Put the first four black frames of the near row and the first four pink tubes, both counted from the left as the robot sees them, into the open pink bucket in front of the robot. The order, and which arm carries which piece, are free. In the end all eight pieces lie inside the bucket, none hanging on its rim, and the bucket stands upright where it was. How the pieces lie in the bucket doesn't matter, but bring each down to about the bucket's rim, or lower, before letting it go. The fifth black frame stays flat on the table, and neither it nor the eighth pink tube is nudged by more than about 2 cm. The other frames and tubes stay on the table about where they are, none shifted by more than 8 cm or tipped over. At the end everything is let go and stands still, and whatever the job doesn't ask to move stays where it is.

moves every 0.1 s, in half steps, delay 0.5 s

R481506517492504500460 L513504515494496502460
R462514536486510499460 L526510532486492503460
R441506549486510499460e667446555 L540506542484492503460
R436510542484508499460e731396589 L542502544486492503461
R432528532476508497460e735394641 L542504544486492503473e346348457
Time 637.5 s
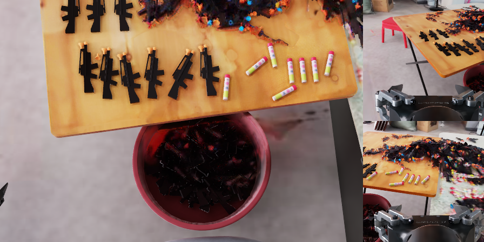C575 R598765309476557578595496531104e599727163 L405769297529557577594497467104e439742170

R426534530474510497472e690434683 L544520529478494505485e305292481
R424532530474510497488e637478702 L547532523474494505500e326316530
R426526532474510497500e583516703 L551532527474492505500e356358574
R430518534480510495500e534546686 L551526527476494505500
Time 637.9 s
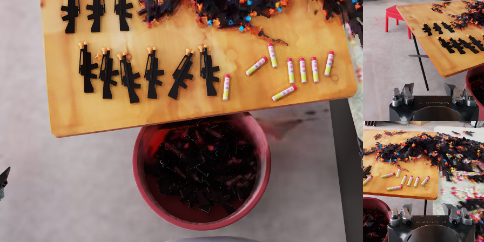C575 R590767319483564575597500522042e621723178 L411770307520565573597495477045e426731171

R438508541486508495500 L544518531480494505500
R434508536484508499500 L540512536482494505500e430448612
R434508538486510501500e447574631 L538510540484494505500
R436508539486510499500 L536508542484492503500
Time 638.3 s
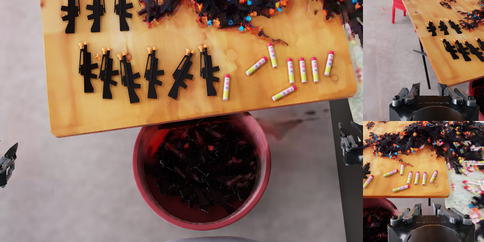C575 R578773323489576564599503514023e642719203 L417773314514574566599495485036e402708175

R434512532484510499500 L534510542484490503500e455392660
R432510532484510499500e519386705 L530508542484492507500e476362679
R450508535486512493500e509356703 L528514538482492507500
R448508537486512493500e470380673 L526516537482492507500
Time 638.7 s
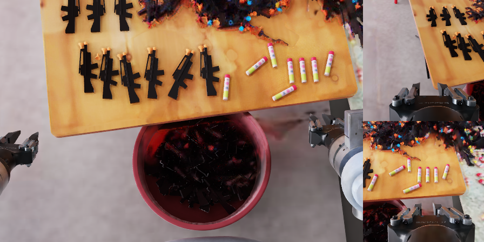C575 R566775330495583555600502506023e641729236 L425776320508583555600495492036e386692198

R446508535486510495500 L526514539484492507500
R444508531488508497500 L530510542486494505500
R442510527490508497500e433452588 L530512542488494503500
R469506520496506498500e461454558 L514506529496496502500
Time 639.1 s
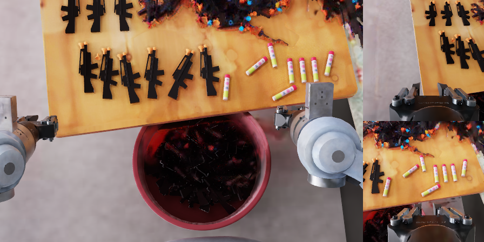C575 R551779333498590543600503497023e635724266 L433778328503589545600496501036e381672230

R473504519 L513506525
R465508512 L519508525
R457508510e458482538 L523506527
R479506509e474464531 L511504517
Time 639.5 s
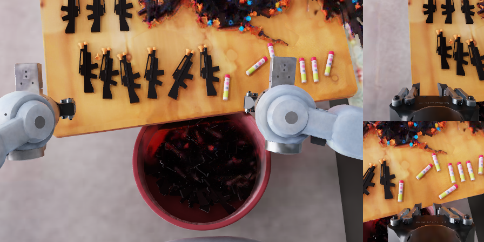C575 R538781339502594534600501491023e625709291 L440780337498594534600499507036e388659256

R485502511 L509504513
R484504507 L509504513
R480504505e475472523 L511502515
R486504505e479458525 L509502513
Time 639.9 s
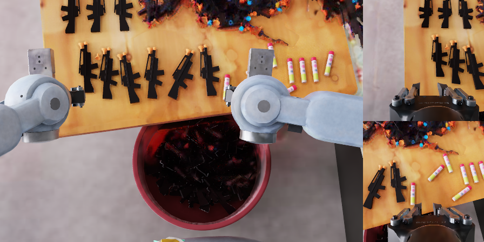C575 R531782340502594534599501490023e619705298 L443782341498594534600500507036e392658263

R489500509 L507502510
R490502505 L506502508
R490502503e481468517 L506502506
R490502503e481458519 L506502506
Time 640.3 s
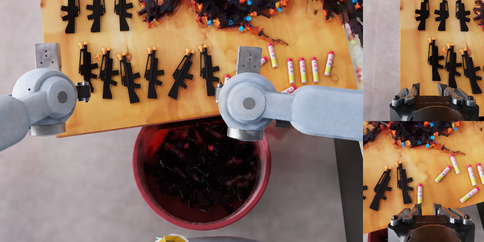C575 R527783341503594534599501490023e614700303 L445782343498594534600500507036e394657267

R494498508 L506502508
R496502504 L506500506
Re490484507 L504500504
Re492482506
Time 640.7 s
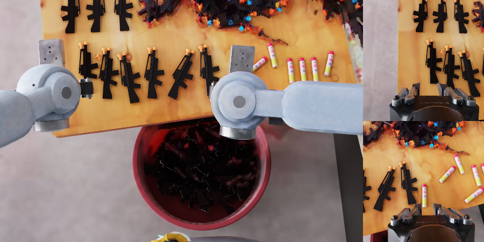C575 R525784342502594534599501490023e611696305 L446783345498594534600500507036e395657269

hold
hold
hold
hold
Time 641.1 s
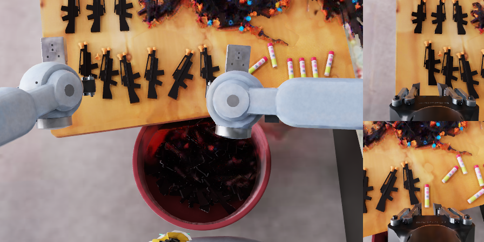C575 R524784342503594534599501490023e609691307 L446783346498594534600500507036e396657270

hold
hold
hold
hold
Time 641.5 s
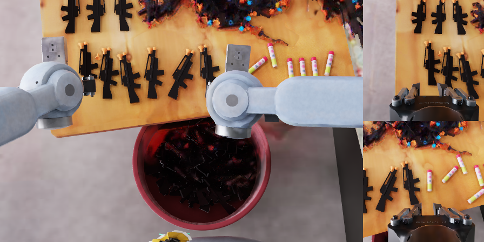C575 R524784343503594534600500490023e609690308 L446783346498594534600500507036e396657270

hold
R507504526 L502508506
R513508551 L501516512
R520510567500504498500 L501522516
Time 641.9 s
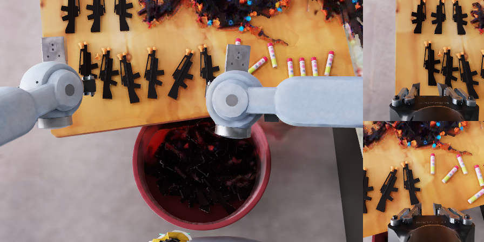C575 R524784343503594534599501490023e608690308 L446783346498594534600500507036e396657271

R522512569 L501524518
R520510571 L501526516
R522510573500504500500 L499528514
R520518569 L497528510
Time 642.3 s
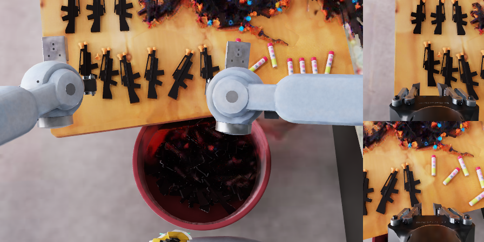C575 R524784347502594534600501491023e608690308 L447784347498594534600500507036e397658272

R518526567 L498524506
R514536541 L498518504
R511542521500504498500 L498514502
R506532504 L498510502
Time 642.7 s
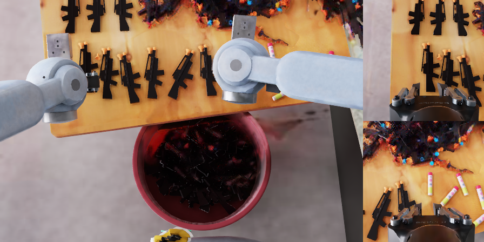C575 R529787363504594534599500489023e607690308 L447790350498594534600499507036e399661276

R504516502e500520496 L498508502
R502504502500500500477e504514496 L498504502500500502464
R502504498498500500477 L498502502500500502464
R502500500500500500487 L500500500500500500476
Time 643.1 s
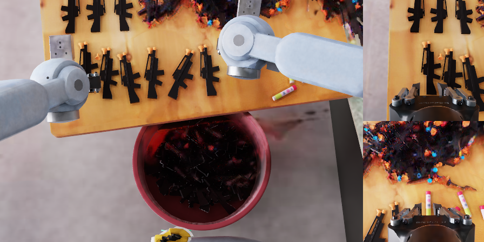C575 R531794370504594534599500487023e606692309 L447794351498594534600500507036e400662279

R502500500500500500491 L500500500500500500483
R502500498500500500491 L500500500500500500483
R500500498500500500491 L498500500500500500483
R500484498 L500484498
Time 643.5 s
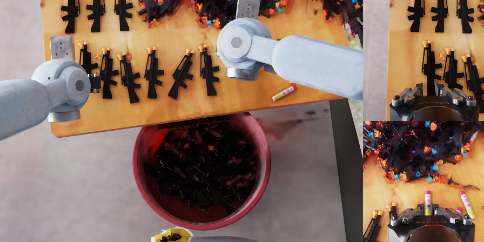C575 R531795371504594534599500487009e605694309 L447795351497594534600500507018e401663279

R500466498 L500466498
R497444474 L521444481
R495432446 L540430464
R492456460 L536454472
R493484486 L516482493
hold
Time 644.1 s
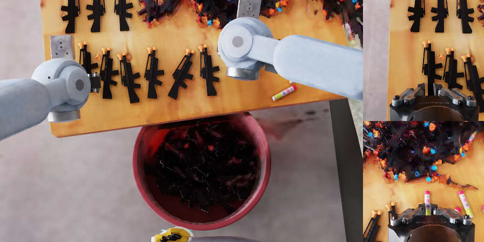C575 R532791370505594534599500486010e607693308 L447791350497594534600501508018e400661277

hold
hold
R499498476500502502491 L509498474
R499496452500502504491 L523496449500502498490
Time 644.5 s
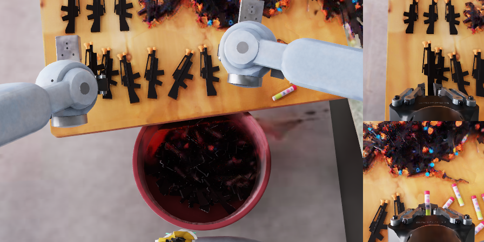C575 R531784364504594534599500487010e610690307 L452783346498594534600500507018e399658275

R493496438500500504491 L534496432
R492496435502500504491 L534496432500502496490
R492496433502502506491 L534496432
R494498432 L532496432498502496490
R494500434500500504491 L534494434
R492502435500500506491 L534494434500502498490
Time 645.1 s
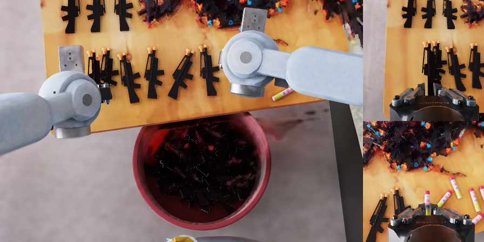C575 R531783357503594534599502485010e612690306 L455783338498594534600499507018e397658272

R494508434500502506491e508494496 L536496432500504496490
R494512434500502504491e504492500 L534496430e489514487
R493516438502500504491 L532500428
R491520441502500506491 L538500430498502496490
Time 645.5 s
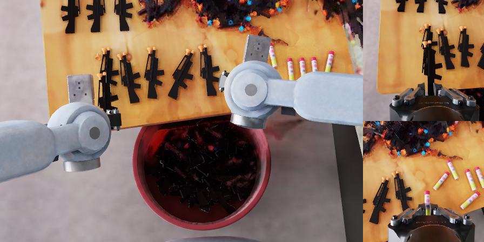C575 R529782344500594535598506483010e616691304 L461782325500594534600497507018e395658269

R493532440500502506491 L540510432498504496490
R493536444e492508504 L538520436
R493544446498500504491e488508505 L537536440498504496490
R492544456500500506491 L537548448
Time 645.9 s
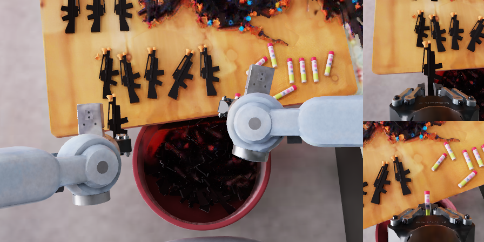C575 R528785331497593537598510481010e617692303 L468781311502594535600495506018e394661269

R496550462500502506491 L532558460
R494556464500502504491 L532564470498502498490
R494558472500502504491 L527568485498502496490
R495562476500502504491 L523572489
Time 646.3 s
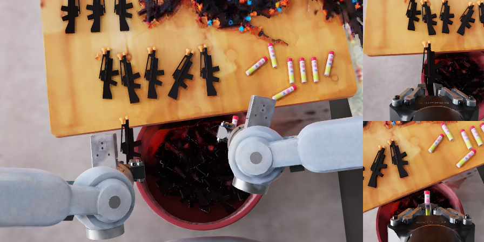C575 R527791321495593537597514480010e617695302 L475784302505593536600493505018e397665274

R499564484502504504491e505560474 L518572499
R499564486500504504491e510566466 L520572501500502498490e523562519
R501566486498504504491 L518572507e519558513
R498562494500504504491 L514572507498500496490
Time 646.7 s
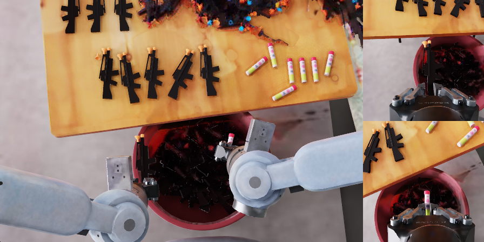C575 R525801315492592537596518478010e616702301 L482796296508593535599490504018e403674284

R500564494502504504491e506556462 L517570511
R498566494502504504491e511562455 L513572513500502498490
R501568488498504504491 L517572513
R498564494500504504491 L513572513502502498490e541540522
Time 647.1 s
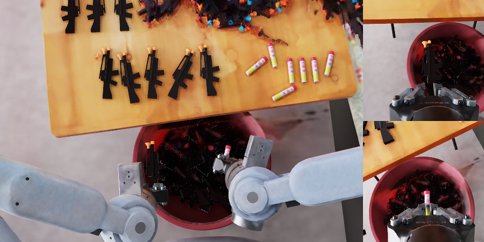C575 R525814312489592538595521476010e616713296 L485810296509593535599489504018e409686289

R498558498502502504491e502546460 L515566511e543534522
R500552496502502504491e506546456 L508556508
R504544494 L508546506500500500490
R502534498 L508536506
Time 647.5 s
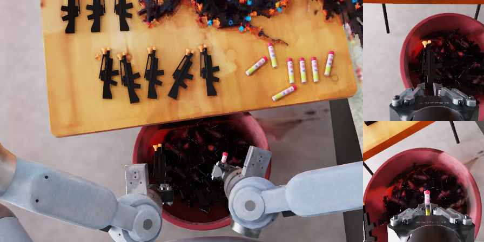C575 R524826310487591539593524474010e616723290 L488824298512593534599487503018e414695291

R498526502500502502491 L506530504e527508516
R498522500e504524470 L506524504500500498490e531500520
R500518500e506524468 L504518506
R504516496 L500516508
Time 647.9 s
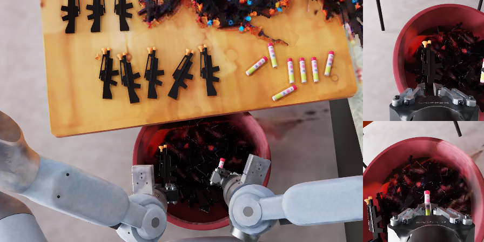C575 R524836309485590540592527473010e617730283 L491835300513593535599485502018e420702294

R502512500500502500491 L504514502
R500510502 L504512500e519498511
R498510502 L506512500e523496513
R500510502502500502491e505514478 L504508506500502500490
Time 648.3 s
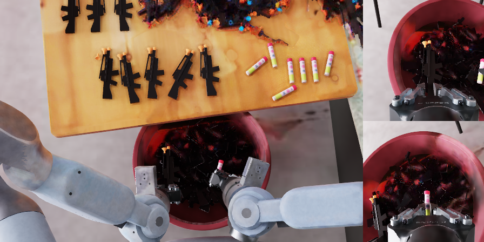C575 R523841309484590540592528472010e616734280 L492840301514593535599484502018e425704296

R498508502502500502514e505514476 L500506504500502500518
R502510498500502500514 L500506502500502500518
R500504502500500500512 L500504502500502500515
L502502500500500500505e512496509
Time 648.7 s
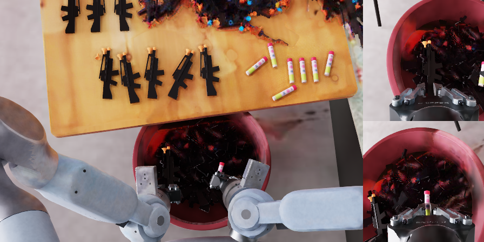C575 R523843309484590540592529472010e616736277 L493843301514593535599484502018e427705297

Le512496509
hold
hold
hold
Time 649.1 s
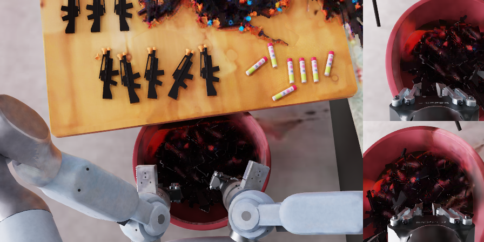C575 R523844308484590541591529472022e617737275 L493843302514593535599484502034e428705298

hold
hold
hold
hold
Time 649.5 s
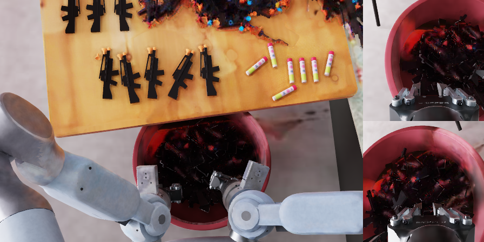C575 R523844309484590541591529472023e617736276 L493844301514593534599484502035e429703299

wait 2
R504464508 L493468510
R507430514 L487436519
R503398522498508498500 L480408529500502502500
R501388518496514494500e508488506 L478400527
R497382524496516494500e497494510 L480394531502502504500
R501386518494516494500 L478394529502502506500
R501384526496516494500 L480392529500502506500e456410471
R500386532496516494500 L478392533500502504500e452414461
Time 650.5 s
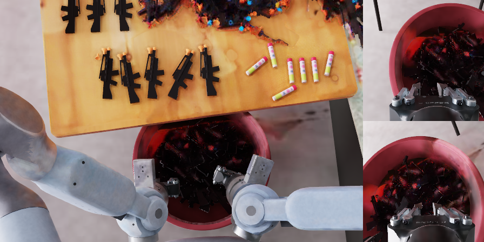C575 R526830312489591540591525467023e619733278 L490831306513593534599485501035e425692299

R505394546496518494500 L480394539502502504500
R509398559496518492500 L474396541502502504500
R520412577501514490500 L469402546502502504500
R522430581501512490500 L461406554504502506500
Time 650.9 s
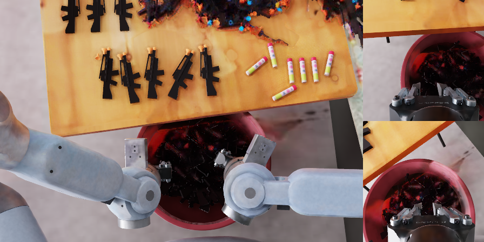C575 R528810316499593537588519457023e618726285 L485813311509594534600490500035e419675296

R522458569498512492500e482426535 L459428556504502504500e459462446
R518468569500512492500 L459448552502500504500e461482452
R514484543500508494500 L472474535
R512490543498508496500 L474486537
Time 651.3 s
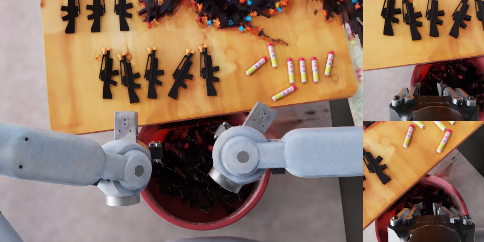C575 R530791326507594533583512445023e613709299 L479793318507594533600493499035e410660288

R513492551496510494500e483470515 L462496540500502502500
R512492543500508496500e485466515 L468498532
R510496541500506496500 L472502529
R514502537496506496500 L470506526500500502500
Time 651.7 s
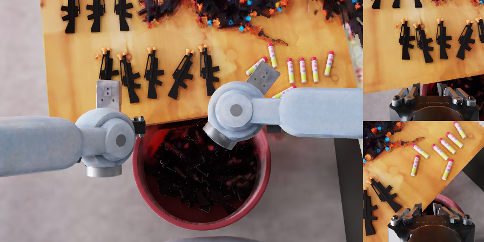C575 R533784338514594531579508439023e610696306 L472782328504594534600497498035e404653279

R512498543498508496500 L466504532
R509498525500506498500 L481502519e490510493
R505500518500504498500 L483502515502500502500e490510493
R505502520498502498500 L485504513
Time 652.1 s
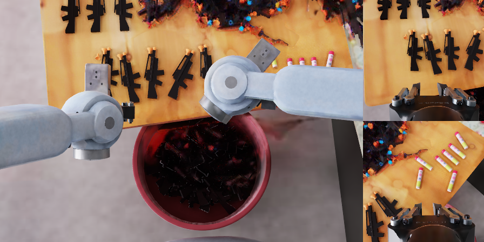C575 R535783346519594527576504435023e607692308 L466782334504594534600497497035e403652277

R505502520498504498500 L485504513
R505502516e488490507 L485504511
R503502512498502498500e490488505 L488504507
R503500514 L490504505
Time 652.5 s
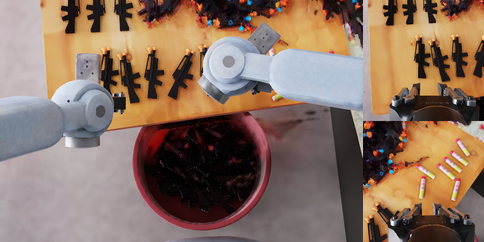C575 R537783352521594527573503432023e606692309 L462782338502594534600499497035e402653276

R503500510500502498500 L492504506500500502500
R504502508 L490504505
R504502508500502498500 L492504504
R504502506 L494504502
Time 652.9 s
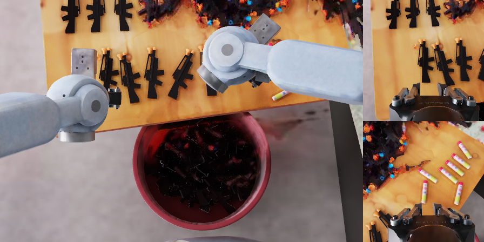C575 R538783355522594525572501431023e604691310 L460782341502594535600499497035e401653276

L496504500
L498504498
hold
hold
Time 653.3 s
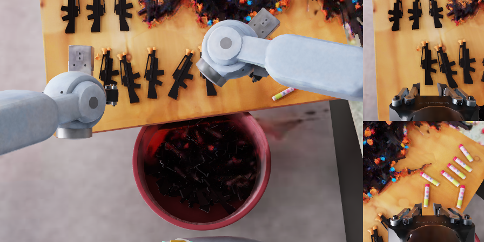C575 R538783357523594525571501430023e603690310 L458783342501594535600500497035e401653276

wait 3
R508514508500506500500 L499514512
R517528517500512500500 L501528524
R519542519500514500500 L501540526
R517546517500512500500 L501544524
R512540509500508500500 L499538514
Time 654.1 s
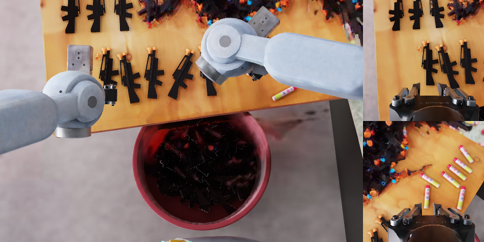C575 R539784358524594525571501429023e602691310 L458784342501594535600500497035e402654278

R508530504 L499528510
R502520502e498524496 L502516506
R500512502e500520496 L504510504
R498506498498500500477 L504504504500502500465
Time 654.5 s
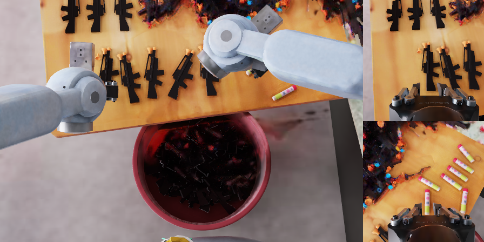C575 R541790361525594523566500424023e602694310 L458790346501594534600500497035e404657281

R500502502500500500477 L504500502500502500465
R500500502500500500486 L502500502500500500476
R500500500500500500491 L502500502500500500483
R498500500500500502491 L502498500500500500483
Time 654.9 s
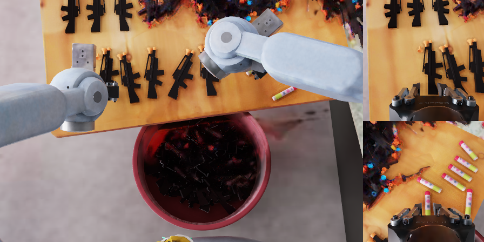C575 R542795361526594522564500423023e601697309 L458794347501594534600500497035e405659283

R498500500500500502491 L502498500500500500483
R498484498 L502482500
R498466496 L502466498
R493444474 L519444481
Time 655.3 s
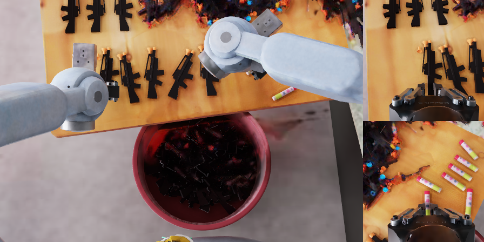C575 R543795362526594522564500423010e601698309 L458795348501594534600500496018e405659283

R487432449 L536432460
R486458461 L534454472
R495486488 L515482491
R504502498
hold
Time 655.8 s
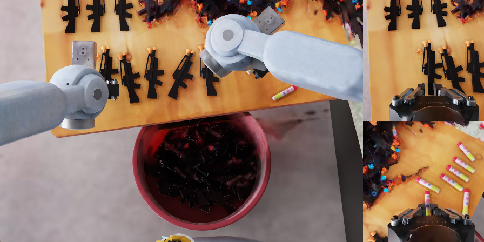C575 R543789360526594522564500423010e602695309 L458789346500594534600501497018e405657282

hold
R495500478502496500491 L509496474
R490500455502492502491 L521496449500498498490
R483500441502488504491 L530496434498498496490
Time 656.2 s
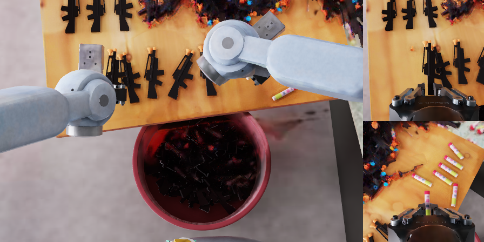C575 R541784355526594522565500424010e604691309 L463783342501594534600500496018e404654279

R485500441504488506491 L528496431
R483502439502488506491 L530496434500500496490
R483502439502488504491 L530496432500500494490e483514485
R483504441504488504491 L530498432e485516487
R483506439502488506491 L532500430498498496490
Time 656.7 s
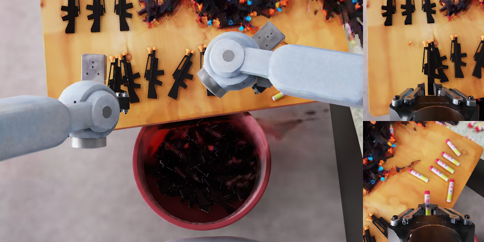C575 R540784348524594525567502426010e606691309 L465783335502594534600499498018e403654278

R485518443502488506491 L534504430
R485526449504488504491 L534508432498500496490
R489538451502488504491 L536516432498500496490
R486544457502488504491 L534520434498500496490
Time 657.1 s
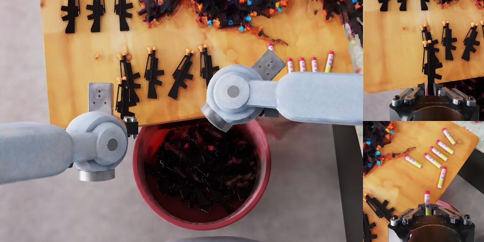C575 R536784335518594529573507432010e610692307 L471782321503594535600497500018e401655276

R490550461502488504491 L533532438
R490552465502488504491 L531540442498500496490
R492552469502490504491 L529552452e524556539
R494554472502490504491 L526560459496500496490
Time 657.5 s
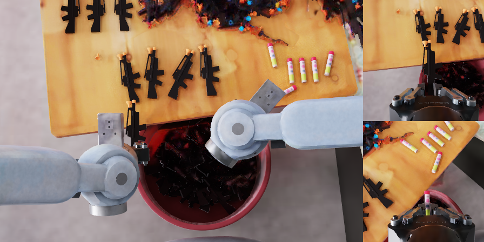C575 R534790326512594532578511439010e611696305 L477783308505593536600494502018e402660279

R493556476502490504491 L523566477
R495558478502490504491 L517570491498498498490
R497558482502490504491e518554467 L512572499500498496490
R499558482502490504491e522562457 L510572503e510568507
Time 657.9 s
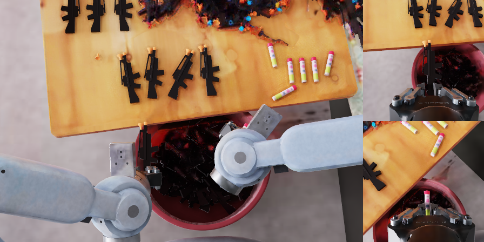C575 R532799321507593535582515444010e612701303 L483790299507593536600492502018e406667285

R497560482500492504491 L508574502498498498490e510568503
R495558486502490504491 L512572505
R497560490502490504491e517552455 L514570507500498498490
R499562486502490504491e521558445 L514570507500498496490
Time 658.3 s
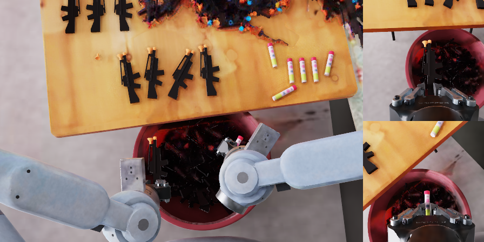C575 R530810317501593538586519452010e613709300 L487803297510593536599488503018e411679291

R499562484502492504491 L512572507500498496490
R497560486502492504491 L510572507500496498490
R499556490502492504491e510538459 L510566507
R501548490502492502491e511540455 L510556505500498498490e529532512
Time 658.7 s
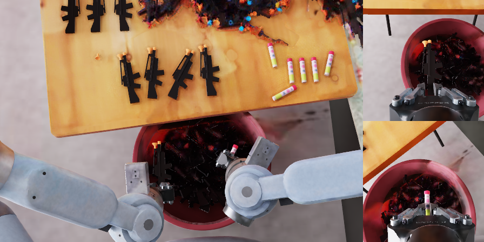C575 R529821314494592539589523459010e616718293 L489817298511593535599487504018e414691292

R503540490500496502491 L508546504e529522512
R498530496502496502491 L504538502500500498490
R500524500 L502532502
R500522496500496500491e503518476 L502526502e522510509
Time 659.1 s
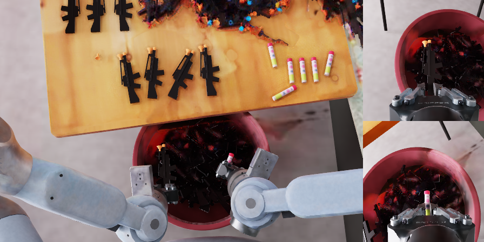C575 R527833311488591540590527466010e618727285 L491831299512593535599485506018e418700293

R498518496e506518472 L506520502e525504513
R502514498500498502491 L504514504
R500510500 L500512504
R502510502 L502512500
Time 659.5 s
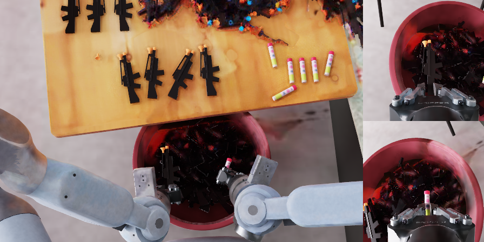C575 R527839310486590541591528469010e619731280 L492838300514593535598483507018e422705295

R498510500 L504512500500500498490e518502509
R498508500e501512484 L504510500e521498511
R498506500502498500514e503512482 L500508504502500500518
R502508500500500500514 L500506504500500500518
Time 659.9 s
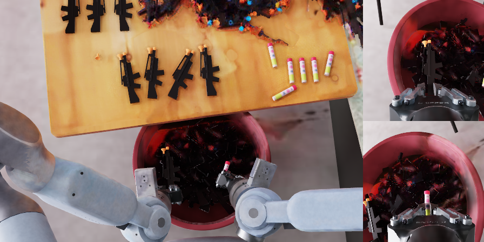C575 R527842309484590540591529471010e620734276 L493841300514592535598483507018e425706296

R502506500500500500512 L502504500500500500516
R502502504 L502502500500500500505
hold
hold
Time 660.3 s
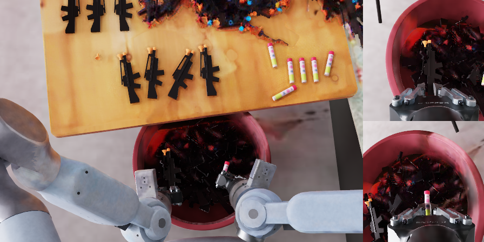C575 R527843309484590541591529472015e620735275 L493843300514592536598482508025e427707297

hold
hold
hold
hold
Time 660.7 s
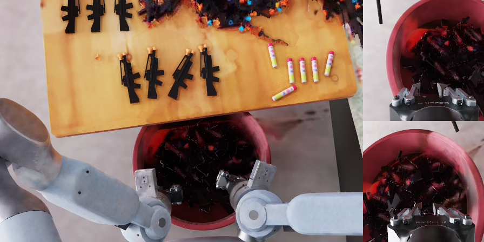C575 R527844309484590541591529472023e620735274 L493843300514592536598482508035e427706297

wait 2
R506462508 L495466510
R513424515 L489432521
R511392525500492496500 L484404535500498502500
R509382523498484492500e536454508 L484394535500496506500
R506374530500480492500e536456506 L488388539502496506500
R510376529500482492500 L488388537502496504500
R514380539502482492500 L486388539502496506500
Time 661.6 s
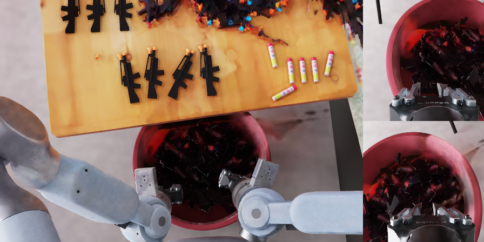C575 R530838311485590541591528471023e623732275 L493838302514592535598482507035e426701297

R517384547502480492500 L486388543500496506500e458426472
R525394561503482490500 L485390551502496504500e452434461
R528400574503482490500 L481394557502494504500
R524430567502486492500 L481414555502496504500
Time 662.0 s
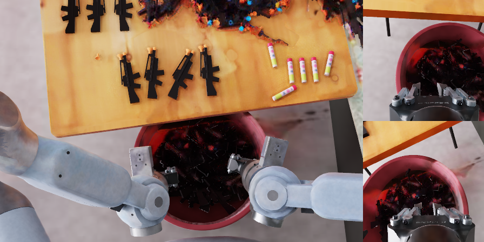C575 R534812316487592537597520484023e630720278 L488815310508593535599488511035e419682296

R523454559502492494500e506474508 L481430557504498504500
R520472545500494494500 L479446551502498504500e469490472
R523474555502492492500 L477458559502496504500e469504474
R527476564500490492500 L475470561502494502500
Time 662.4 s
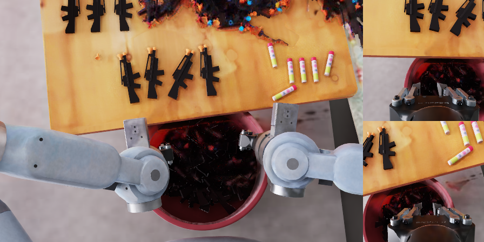C575 R538794326488593535599514497023e634711281 L485797317503594533599492514035e413671292

R528480572500492494500 L472484563500496504500
R528484576502492494500 L468490568502496504500
R518492545500496496500 L481494547e490522495
R514496539500496496500 L484496537502496502500e488528495
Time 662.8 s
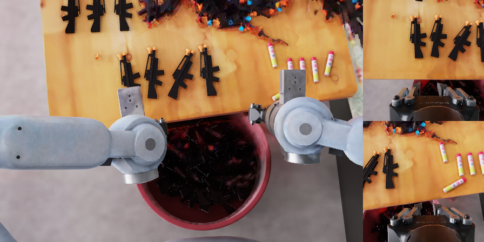C575 R542787336490593535600509504023e635705283 L481785327500594534599495514035e409664288

R512498541500492496500e493476518 L484502535
R518498545500494496500e493470520 L480500541500496502500
R513498527 L487500525
R509500521500498496500 L491500520e494522498
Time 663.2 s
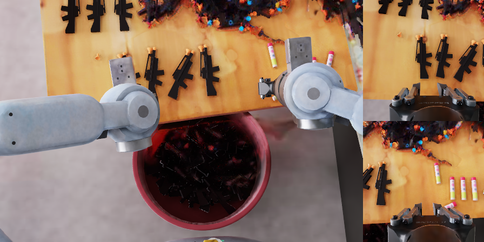C575 R547784349492594534599505510023e635700286 L476783339497594534599497516035e407665286

R505500520 L491500518500500502500e492526496
R507500522500498498500 L487500519
R507500518500498498500e495474512 L491500518
R505500514500498498500e495470514 L491500516
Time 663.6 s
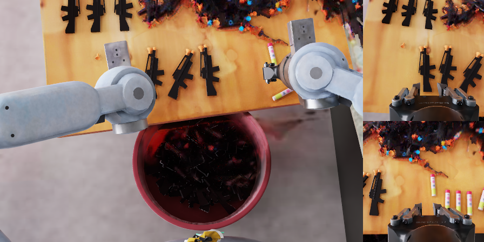C575 R550784356493594534599503514023e634697288 L474783345495594534598498518035e406668286

R505498514 L493500512500498502500
R503500512500498498500 L495498510e496522498
R503500510 L495498510e492526496
R503500510e495476510 L493502510
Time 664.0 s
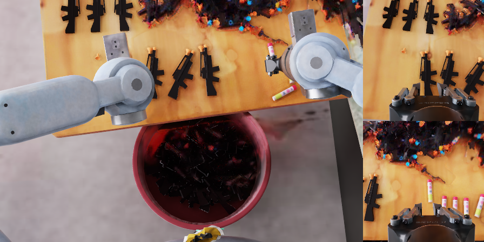C575 R550784359493594533599502516023e633696289 L472783348495594534598499518035e406670286

R504500508502498498500e495470510 L493500510
R504498506 L496500504
hold
hold
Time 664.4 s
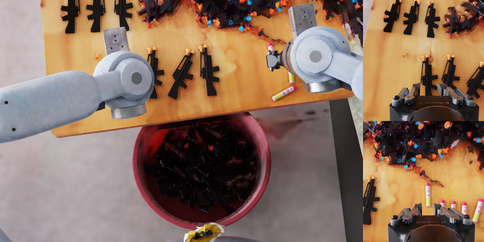C575 R551784361494594533599501517023e632692291 L472783350494594534598500518035e405672286

hold
R495514512 L495512518
R495528524 L492524536
R499542524 L488536539
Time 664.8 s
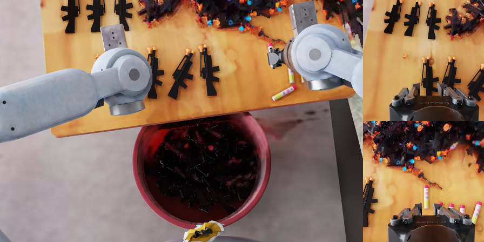C575 R552784362494594534598500518023e631690292 L471783351494594534598500518035e405674286

R503548520498500500500 L488544537
R501542510e483496515 L491542522
R504532506e487488513 L493536510e506532506
R504516506 L496522504e502526500
R504510504 L498514500
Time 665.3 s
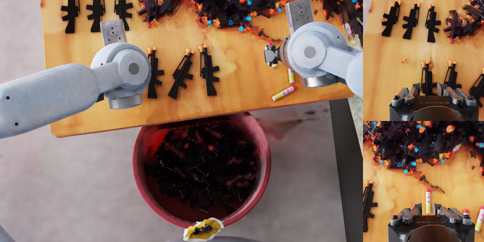C575 R551788366494594534598500518023e629691294 L470787357494594534598499518035e407676287

R502506502500500500477 L498504502500500502465
R502504500500500500477e496490504 L498502502500500500465
R502502500500500498487e498490504 L500500502500500500477
R502502498500500498491 L498500500500500500483
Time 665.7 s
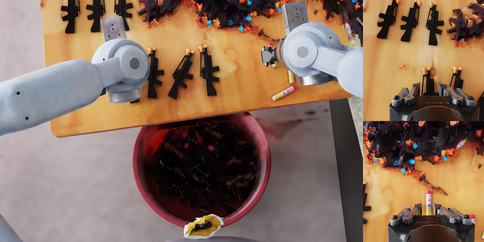C575 R551794368493594533598500518023e627691296 L469794359494594534598500518035e409679289

R500502498500500500491 L498500500500500500483
R502502498500500500491 L498500500500500500483
R502484498 L498484498
R500468496 L500466498
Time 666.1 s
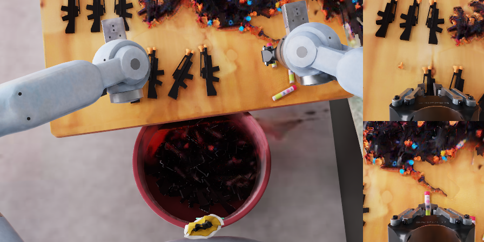C575 R551795368494594534598500518010e626690296 L469794360494594534598500518018e409681289

R489444473 L515442477
R479430451 L527430453
R480454463e510472495 L524454465
R487482489e502482500 L513482489e494504496
Le498510498
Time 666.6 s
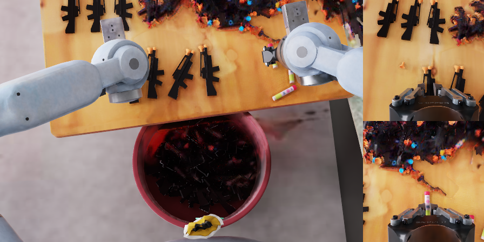C575 R551793368494594533598500518010e627689296 L469792359493594533598500518018e408679289

hold
hold
hold
hold
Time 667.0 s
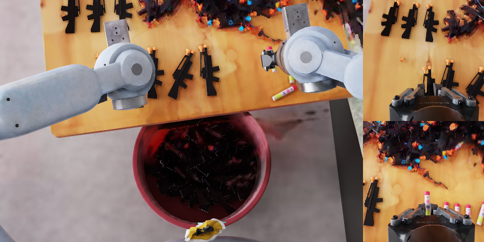C575 R549784361494594534598500518010e629685295 L472783354494594534598500518018e406676287

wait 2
R495496474500504502491 L509500474
R489494447500508504491 L521500449500502498490
R486494431500506506491 L530502432
R484494429500506506491 L528502427500504496490
R486494429500508506491 L530502428500504496490e485516485
R482494429500508506491 L528504427498504496490
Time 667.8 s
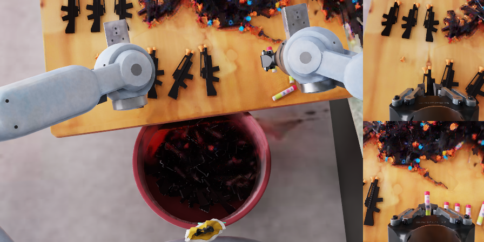C575 R548784360494594534599501517010e630684294 L472783352493594534598500519018e405677286

R484502429500508506491e515526481 L532504428498504496490
R482508429500508506491e513532483 L530504432500504496490
R484520431498508506491 L530512430
R484526435500506506491 L530518430498504496490
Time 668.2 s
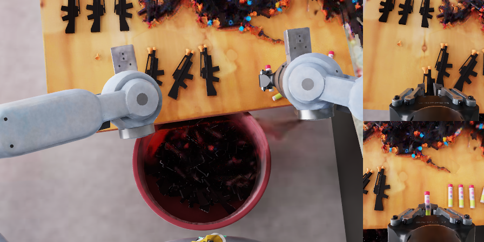C575 R546782347492593535599505510010e633686291 L477783339496594535599498517018e403678284

R489538441500508506491 L534526432498504496490
R489548441498508506491 L533534438498504496490e523508523
R489554451498508506491 L533546444498504496490e530508530
R488558457498508506491 L529550454
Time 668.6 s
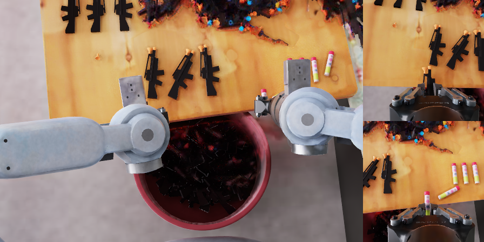C575 R542784333490593536599510503010e635691288 L484784324499594535599495515018e402681283

R490562463498508504491 L526558461498504498490
R494564470500510504491 L526566469498504496490
R495566474500510506491e493554484 L519570483500502496490e538522530
R497570474498510504491e495556478 L519574487e546516535
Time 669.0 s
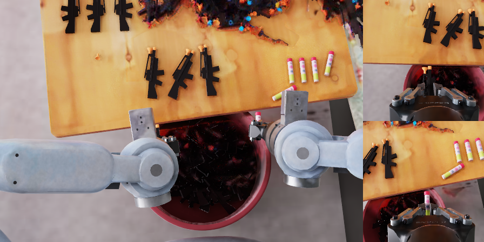C575 R540792324488592537599514497010e635696287 L490790314503594535599492514018e405685286

R497570480498510504491 L512572501500504500490
R495568484500510506491 L512574505
R499570486500510506491 L510574509500502498490
R499572484500510504491 L511574511e541520522
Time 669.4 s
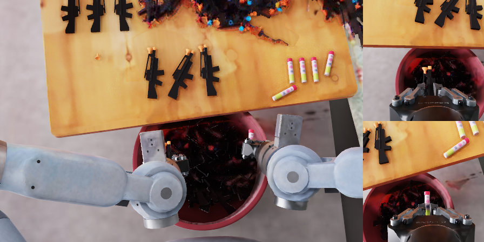C575 R538806317487592538598518490010e632706286 L496804308507593535599488511018e412691291

R501570486500510504491 L507574512500502498490e547516527
R499570484498508504491e490550471 L507572516
R503566486500508504491e492548469 L503568514500502498490
R501556488500508504491 L508558508
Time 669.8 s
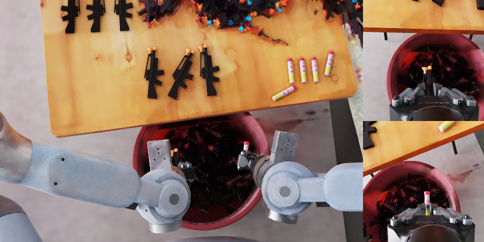C575 R536818314485591538596523484010e631714283 L499816309509593535599487509018e418696295

R502546492500508502491 L503548510e539508518
R500536496500506502491 L508538508502502498490e545500525
R500530496 L501528512
R502524498500504500491e497522482 L497524510
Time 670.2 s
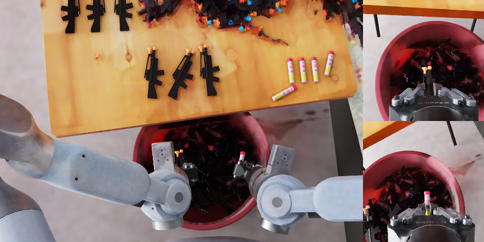C575 R535832311484590540594527477010e628723279 L501831311512593535598484507018e426701298

R502518498e499520480 L504520504
R502516496 L504518502e527496514
R502514498500502500491 L504514502e529490516
R500512498 L502510508
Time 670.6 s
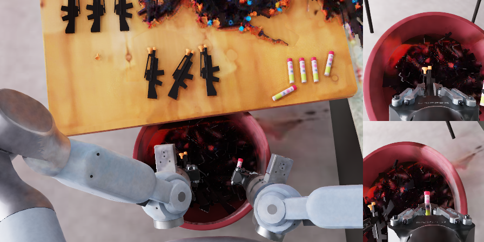C575 R535839310484590540593528475010e626727277 L502838312514593535598483506018e431704300

R500510498500502502491 L500510508
R500510500 L502510504500500498490
R504508500500502500514 L502510500500502498518
R504506502500502500514 L498508502500500500518e514496507
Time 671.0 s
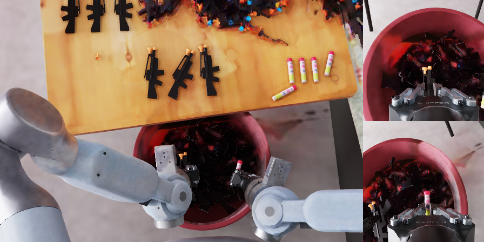C575 R535842309484590540592528473010e626730274 L503842312514593535598483506018e434705301

R500504502500500500512e501508488 L498504502500500500516e514494507
Re501508488 L502500506500502500505
R504502498 L500500506
R506502500 L500500504
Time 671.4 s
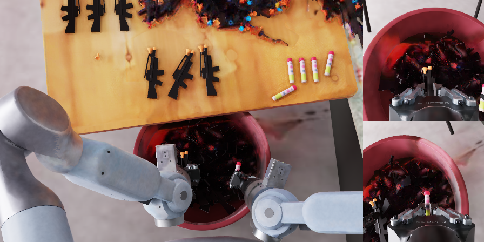C575 R535843309483590540591529472011e625731273 L504843313515592535598482506019e436705302

R506502500 L500500504
R504502500
hold
hold
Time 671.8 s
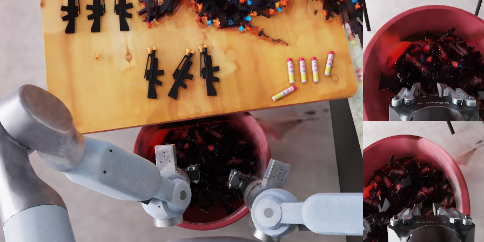C575 R534844309483590541591530472023e625732272 L503844313515593534598482506035e437704302

hold
hold
R504476506 L496464504
R505450510 L492428506
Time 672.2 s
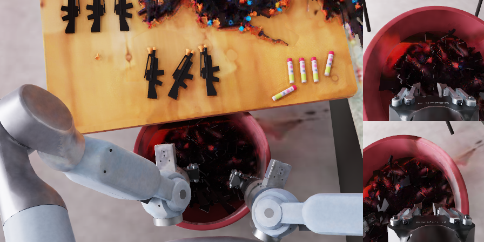C575 R534844309483590540591529472023e626731272 L503844313515593535598482506035e437703302

R503422518498508498500 L489400509502500502500
R501412518496514496500 L492390508500504504500
R497406522498518496500e502494504 L493384510500506506500
R499408520496520494500e496500504 L491384512502504506500e457420486
R499410516494520496500 L491384514502506504500e449428477
R497408520496520496500 L491386516500506504500
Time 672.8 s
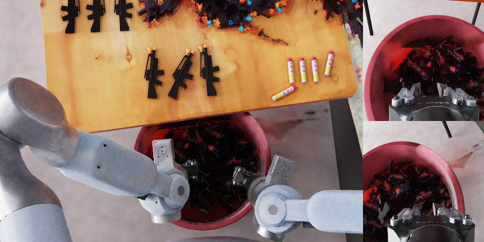C575 R538837311487591539591526469023e628729273 L501832314513593535599484506035e434694303

R503410526496520494500 L486388531502504504500
R500412528496518494500 L484390541504504504500e452436461
R508414538496520494500 L477406555502504506500e448454459
R510416541496520494500 L478420563502504504500
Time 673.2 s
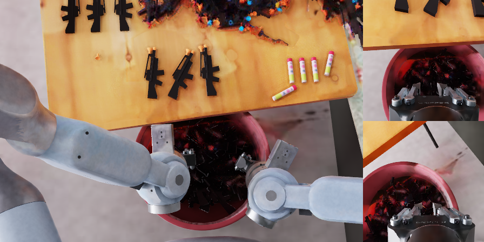C575 R540817315500593537586519453023e627726277 L498807317509594534599490501035e426676301

R521424555500516492500 L478448567
R525436557500516492500 L479468561504500502500
R520458539498514494500e486424537 L484484541502500502500e481512489
R518466543498510494500e486440527 L481490549502502504500e480520491
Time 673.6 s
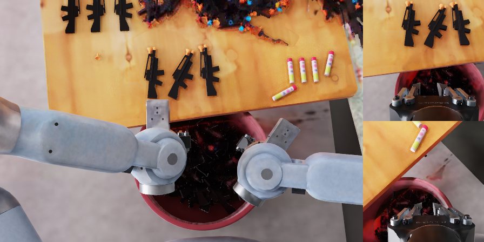C575 R542800319510595531579512440023e623716287 L494788325507594533600494497035e418664295

R524470545498512494500 L479500557
R514480535500508496500 L486500541
R511488527498506496500 L484502537500500502500
R513490525498508496500e491474512 L486506537
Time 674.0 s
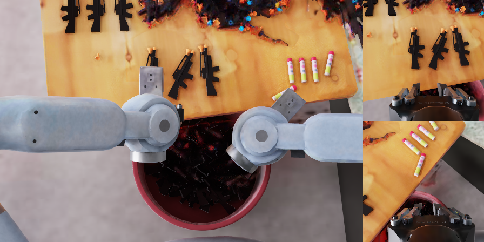C575 R545789327517595528573507432023e620701298 L491782334505594535600496496035e415660292

R516488531500508496500 L484504543502500502500e496522502
R509494519 L491504524e492526500
R507498514500504498500 L493504518
R507498514 L493504520500500502500
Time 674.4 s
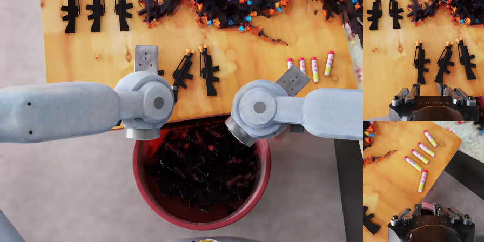C575 R548786333521595525569503428023e619693301 L488782342504594534600497494035e413662291

R507498516498504498500 L491504522
R505498512 L495504516
R505498512500504500500 L495502512e494516498
R506500506 L495502510e494518498
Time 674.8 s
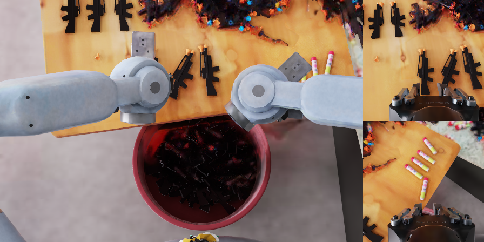C575 R551784338524594524566502425023e618690303 L486782348504594534600498494035e413664291

R504498508e496488504 L495504510500500500500
R502498508500502498500e494488506 L493502512
R503498512 L495502512
R504500506 L498502508
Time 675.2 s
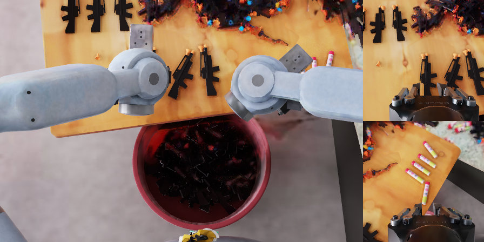C575 R552784340525594522564501423023e617689303 L485782352503594535600500494035e413665292

hold
hold
hold
hold
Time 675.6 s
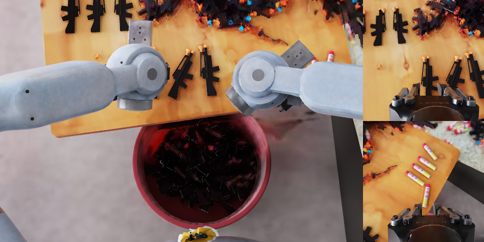C575 R553784342526594522563500423023e617688304 L483783354502594535600500494035e413667292

hold
R510514507 L501512518500502502500
R517530515 L502524534
R521542513 L500536540
R519546513 L498544538
R512540507 L497542522
R508530502 L495536510
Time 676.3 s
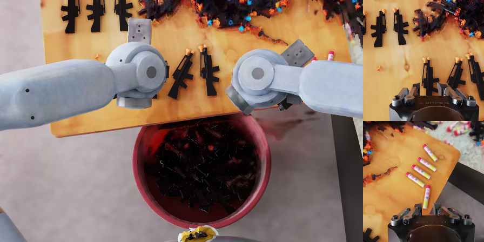C575 R553784343526594522563501423023e617689303 L484784356503594534600500493035e414668293

R502518500 L496524504
R500512500e500516496 L498514502
R498506500498500500477e500514496 L498506502500500500465
R498504498498500500477 L498502500500500500465e494508498
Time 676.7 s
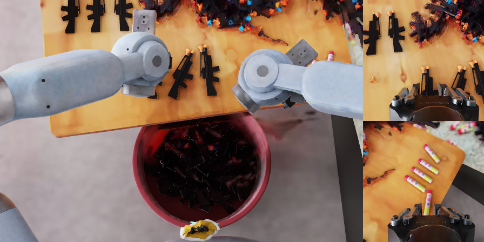C575 R557792345527594522563500422023e618692302 L484791363502594535600500492035e418671296

R498502500500500500486 L496500500500500500476
R498500498500500500491 L498500500500498500483
R498500498500500502491 L498500500500498500483
R498500498500500502491 L498500500500500500483
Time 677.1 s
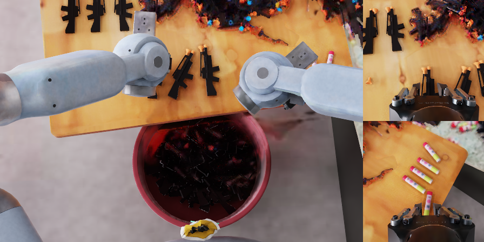C575 R557795346527594522563500422014e618694302 L484794363502594534600500492024e419674297

R498484498 L500484498
R496466496 L500466498
R483444479 L507442474
R468432456 L513430451
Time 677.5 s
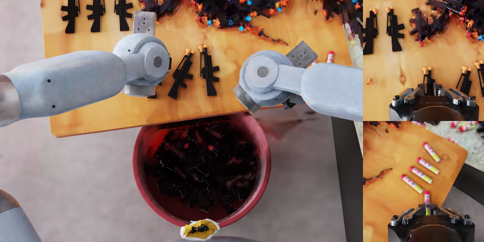C575 R558795346527594522563500422009e618695302 L484794363502594535600500493018e418674297

R474456468 L514456461
R488484491 L509482488
R502500498 L500498500
hold
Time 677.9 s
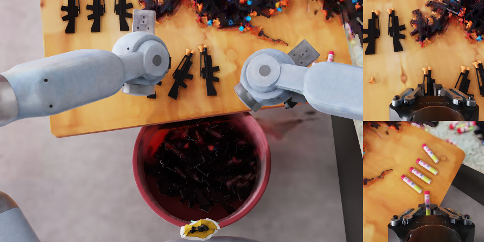C575 R557789344527594521562500422009e618693302 L484789361501594534600501493018e417672296

hold
R489502481502496500491 L505498474
R478504465502492502491 L513498447500500498490
R470510454502488504491 L520500427
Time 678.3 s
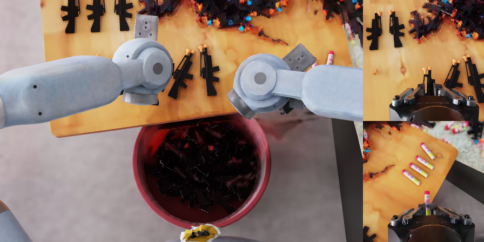C575 R553784340526594522563501423009e618689303 L486783356502594535600501493018e414668293

R470516456504486506491 L518500427498500496490
R470524456502486506491 L520500427
R472528458502488506491 L518500427
R474532463504488506491 L520504425498502498490e485520489
R476536463502488504491 L518506425498502496490e483524489
R478542465502488504491 L522512425
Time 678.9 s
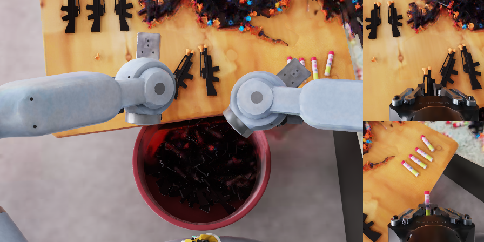C575 R548786333522594526568504427009e617691303 L488783345503594535600499493018e412669292

R480542471504488506491 L522514427498502496490
R484546469502488504491 L522526429
R486548471502488504491 L522532431
R485550475502488506491 L522544437498502498490
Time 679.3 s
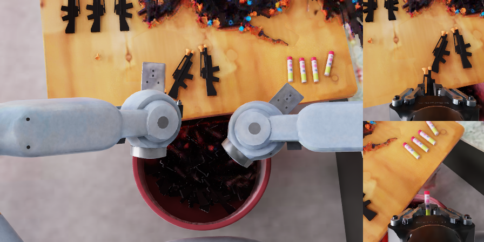C575 R543792325516594529574508433009e617695302 L491783331505594534600497494018e410671290

R489550477502488504491 L521552445
R491550479502488504491 L517562455498502498490
R491552483502488504491e514554469 L518566465498502496490
R495554486502490504491e518560461 L511572479
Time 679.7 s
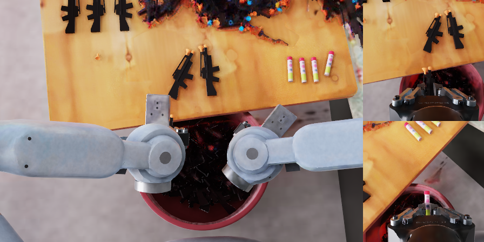C575 R539801321510594533579512440009e617700301 L495787318506594535600495494018e411676291

R495556482502492504491 L511574487
R493554488504490504491 L510574495498500498490e537528522
R497554486502488504491e516548457 L508574500e539520522
R497554488502488504491e521554449 L501572510
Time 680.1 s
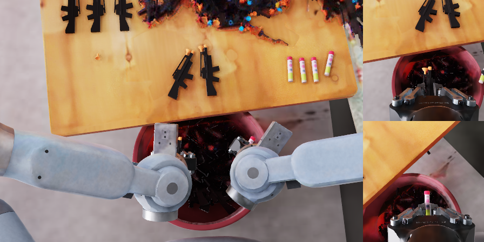C575 R537810317503593536584517449009e617707298 L499798310510593535599493493018e415684294

R499556486502492504491 L503572510500500498490
R495554490502490506491 L505572510
R497556488502490504491e510536461 L501574510e543524518
R501552490504490502491e510540457 L505568510500500498490e551514523
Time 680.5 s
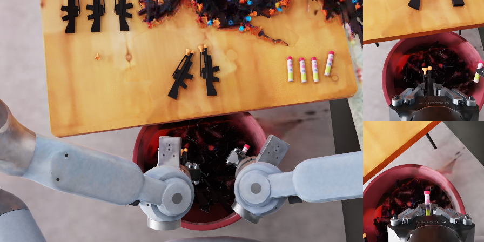C575 R535821315497592538587521456009e620716291 L502813309511593534599491493018e420692297

R499546488502492504491 L501556514
R500536494502494502491 L497548512
R502528498502496502491 L502540506
R498524494e503518476 L502532504498500498490e533500514
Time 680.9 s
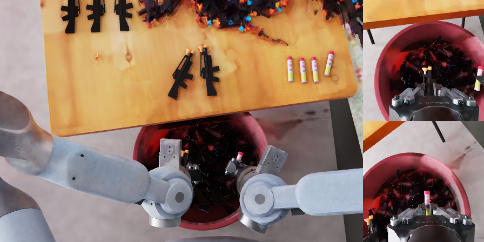C575 R533833312490591540590525464009e622725283 L504829311513593533599488493018e427698299

R500520496500496500491e505518474 L504524502e537492518
R502516496 L499516510
R502512502502498502491 L500514508
R500510500 L500514502
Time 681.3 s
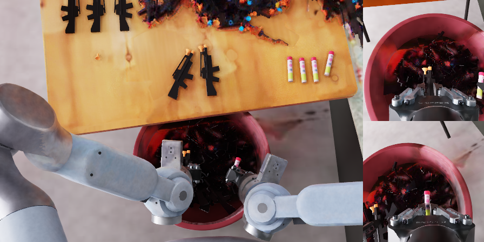C575 R532839310486590540591528469010e623729278 L504837312514593533599488493018e433701302

R502510498 L502514498e520500507
R500510498 L504512500e524498509
R500508500500498500491 L502508506
R500508500500498500536e503510484 L500506506502500500528
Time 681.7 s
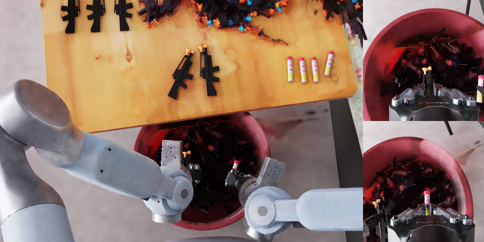C575 R532841310484590540591529471010e623731276 L504840314514593533599487493018e437701303

R500508500500498500536e503512482 L500506502500500500528
R504506500500500500529 L502506498500500500524
R504502502500500500510 L502502500500500500507
L502502498
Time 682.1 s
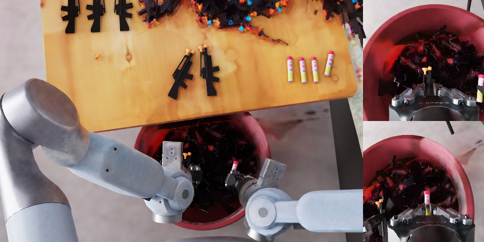C575 R532843309484590540591529471010e623732275 L504843313514593533599487493018e439702304

hold
hold
hold
hold
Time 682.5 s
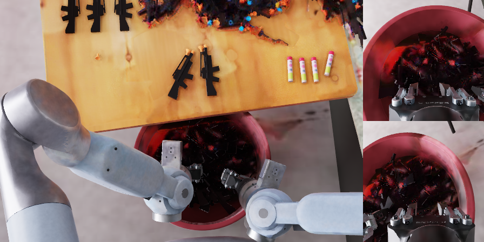C575 R532844309484590540591529472044e623733273 L504843314514593533599487493045e440702304

hold
R502472496500500500516 L502472494500500500516
R502444492500500500516 L502442492500500500516
R505410488502500500512 L493412488500500498511
R509394484e543468478 L483396483
R525394477e558460463 L465396476
R540402472 L454402471
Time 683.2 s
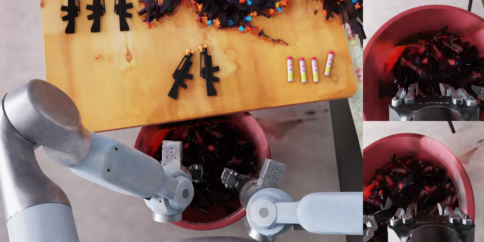C575 R533843309484590540592529472048e625732273 L504842313514593533599488493049e439700304

R543420474 L449420473
R535432482 L455436477
R519462489 L475464487e461474478
R502484496 L492486496e479496487
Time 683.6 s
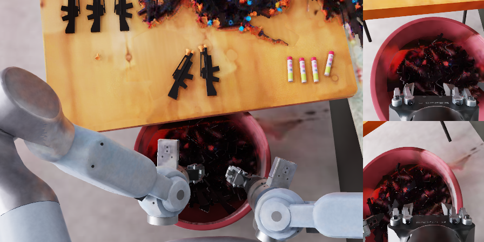C575 R537824306485590541592528472060e633725270 L501824310515593533599487493060e432687303

R496496498
hold
hold
hold
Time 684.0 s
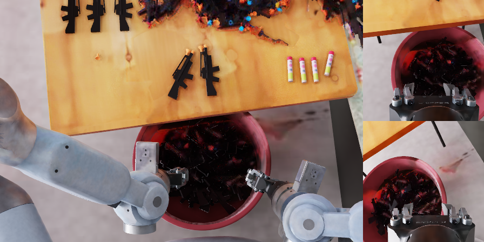C575 R545812303484590541592529472060e642716265 L492811306514593533599487493060e423676300

hold
hold
hold
hold
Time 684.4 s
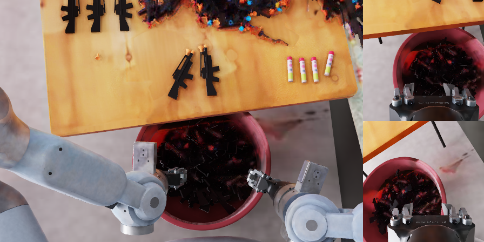C575 R545812302484590541591529472060e642716264 L492811306515593533599487493060e422676299

hold
hold
hold
hold
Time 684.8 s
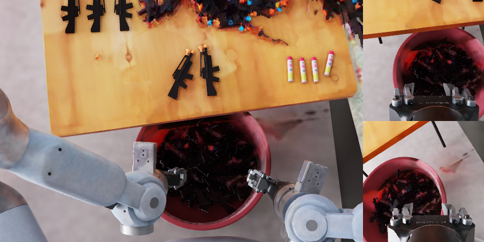C575 R545811302484590541592529472060e642716264 L492811306515593533599487493060e421676299

hold
hold
hold
hold
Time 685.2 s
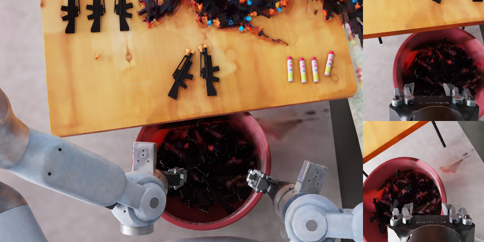C575 R545811302484590541592529472060e642716264 L492811305515593533599487493060e421676299

hold
hold
hold
hold
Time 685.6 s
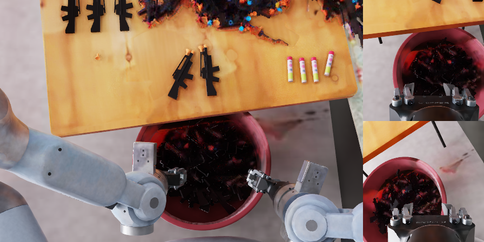C575 R545811302484590541592529472060e642716264 L492811305515593533599487493060e421676299

done
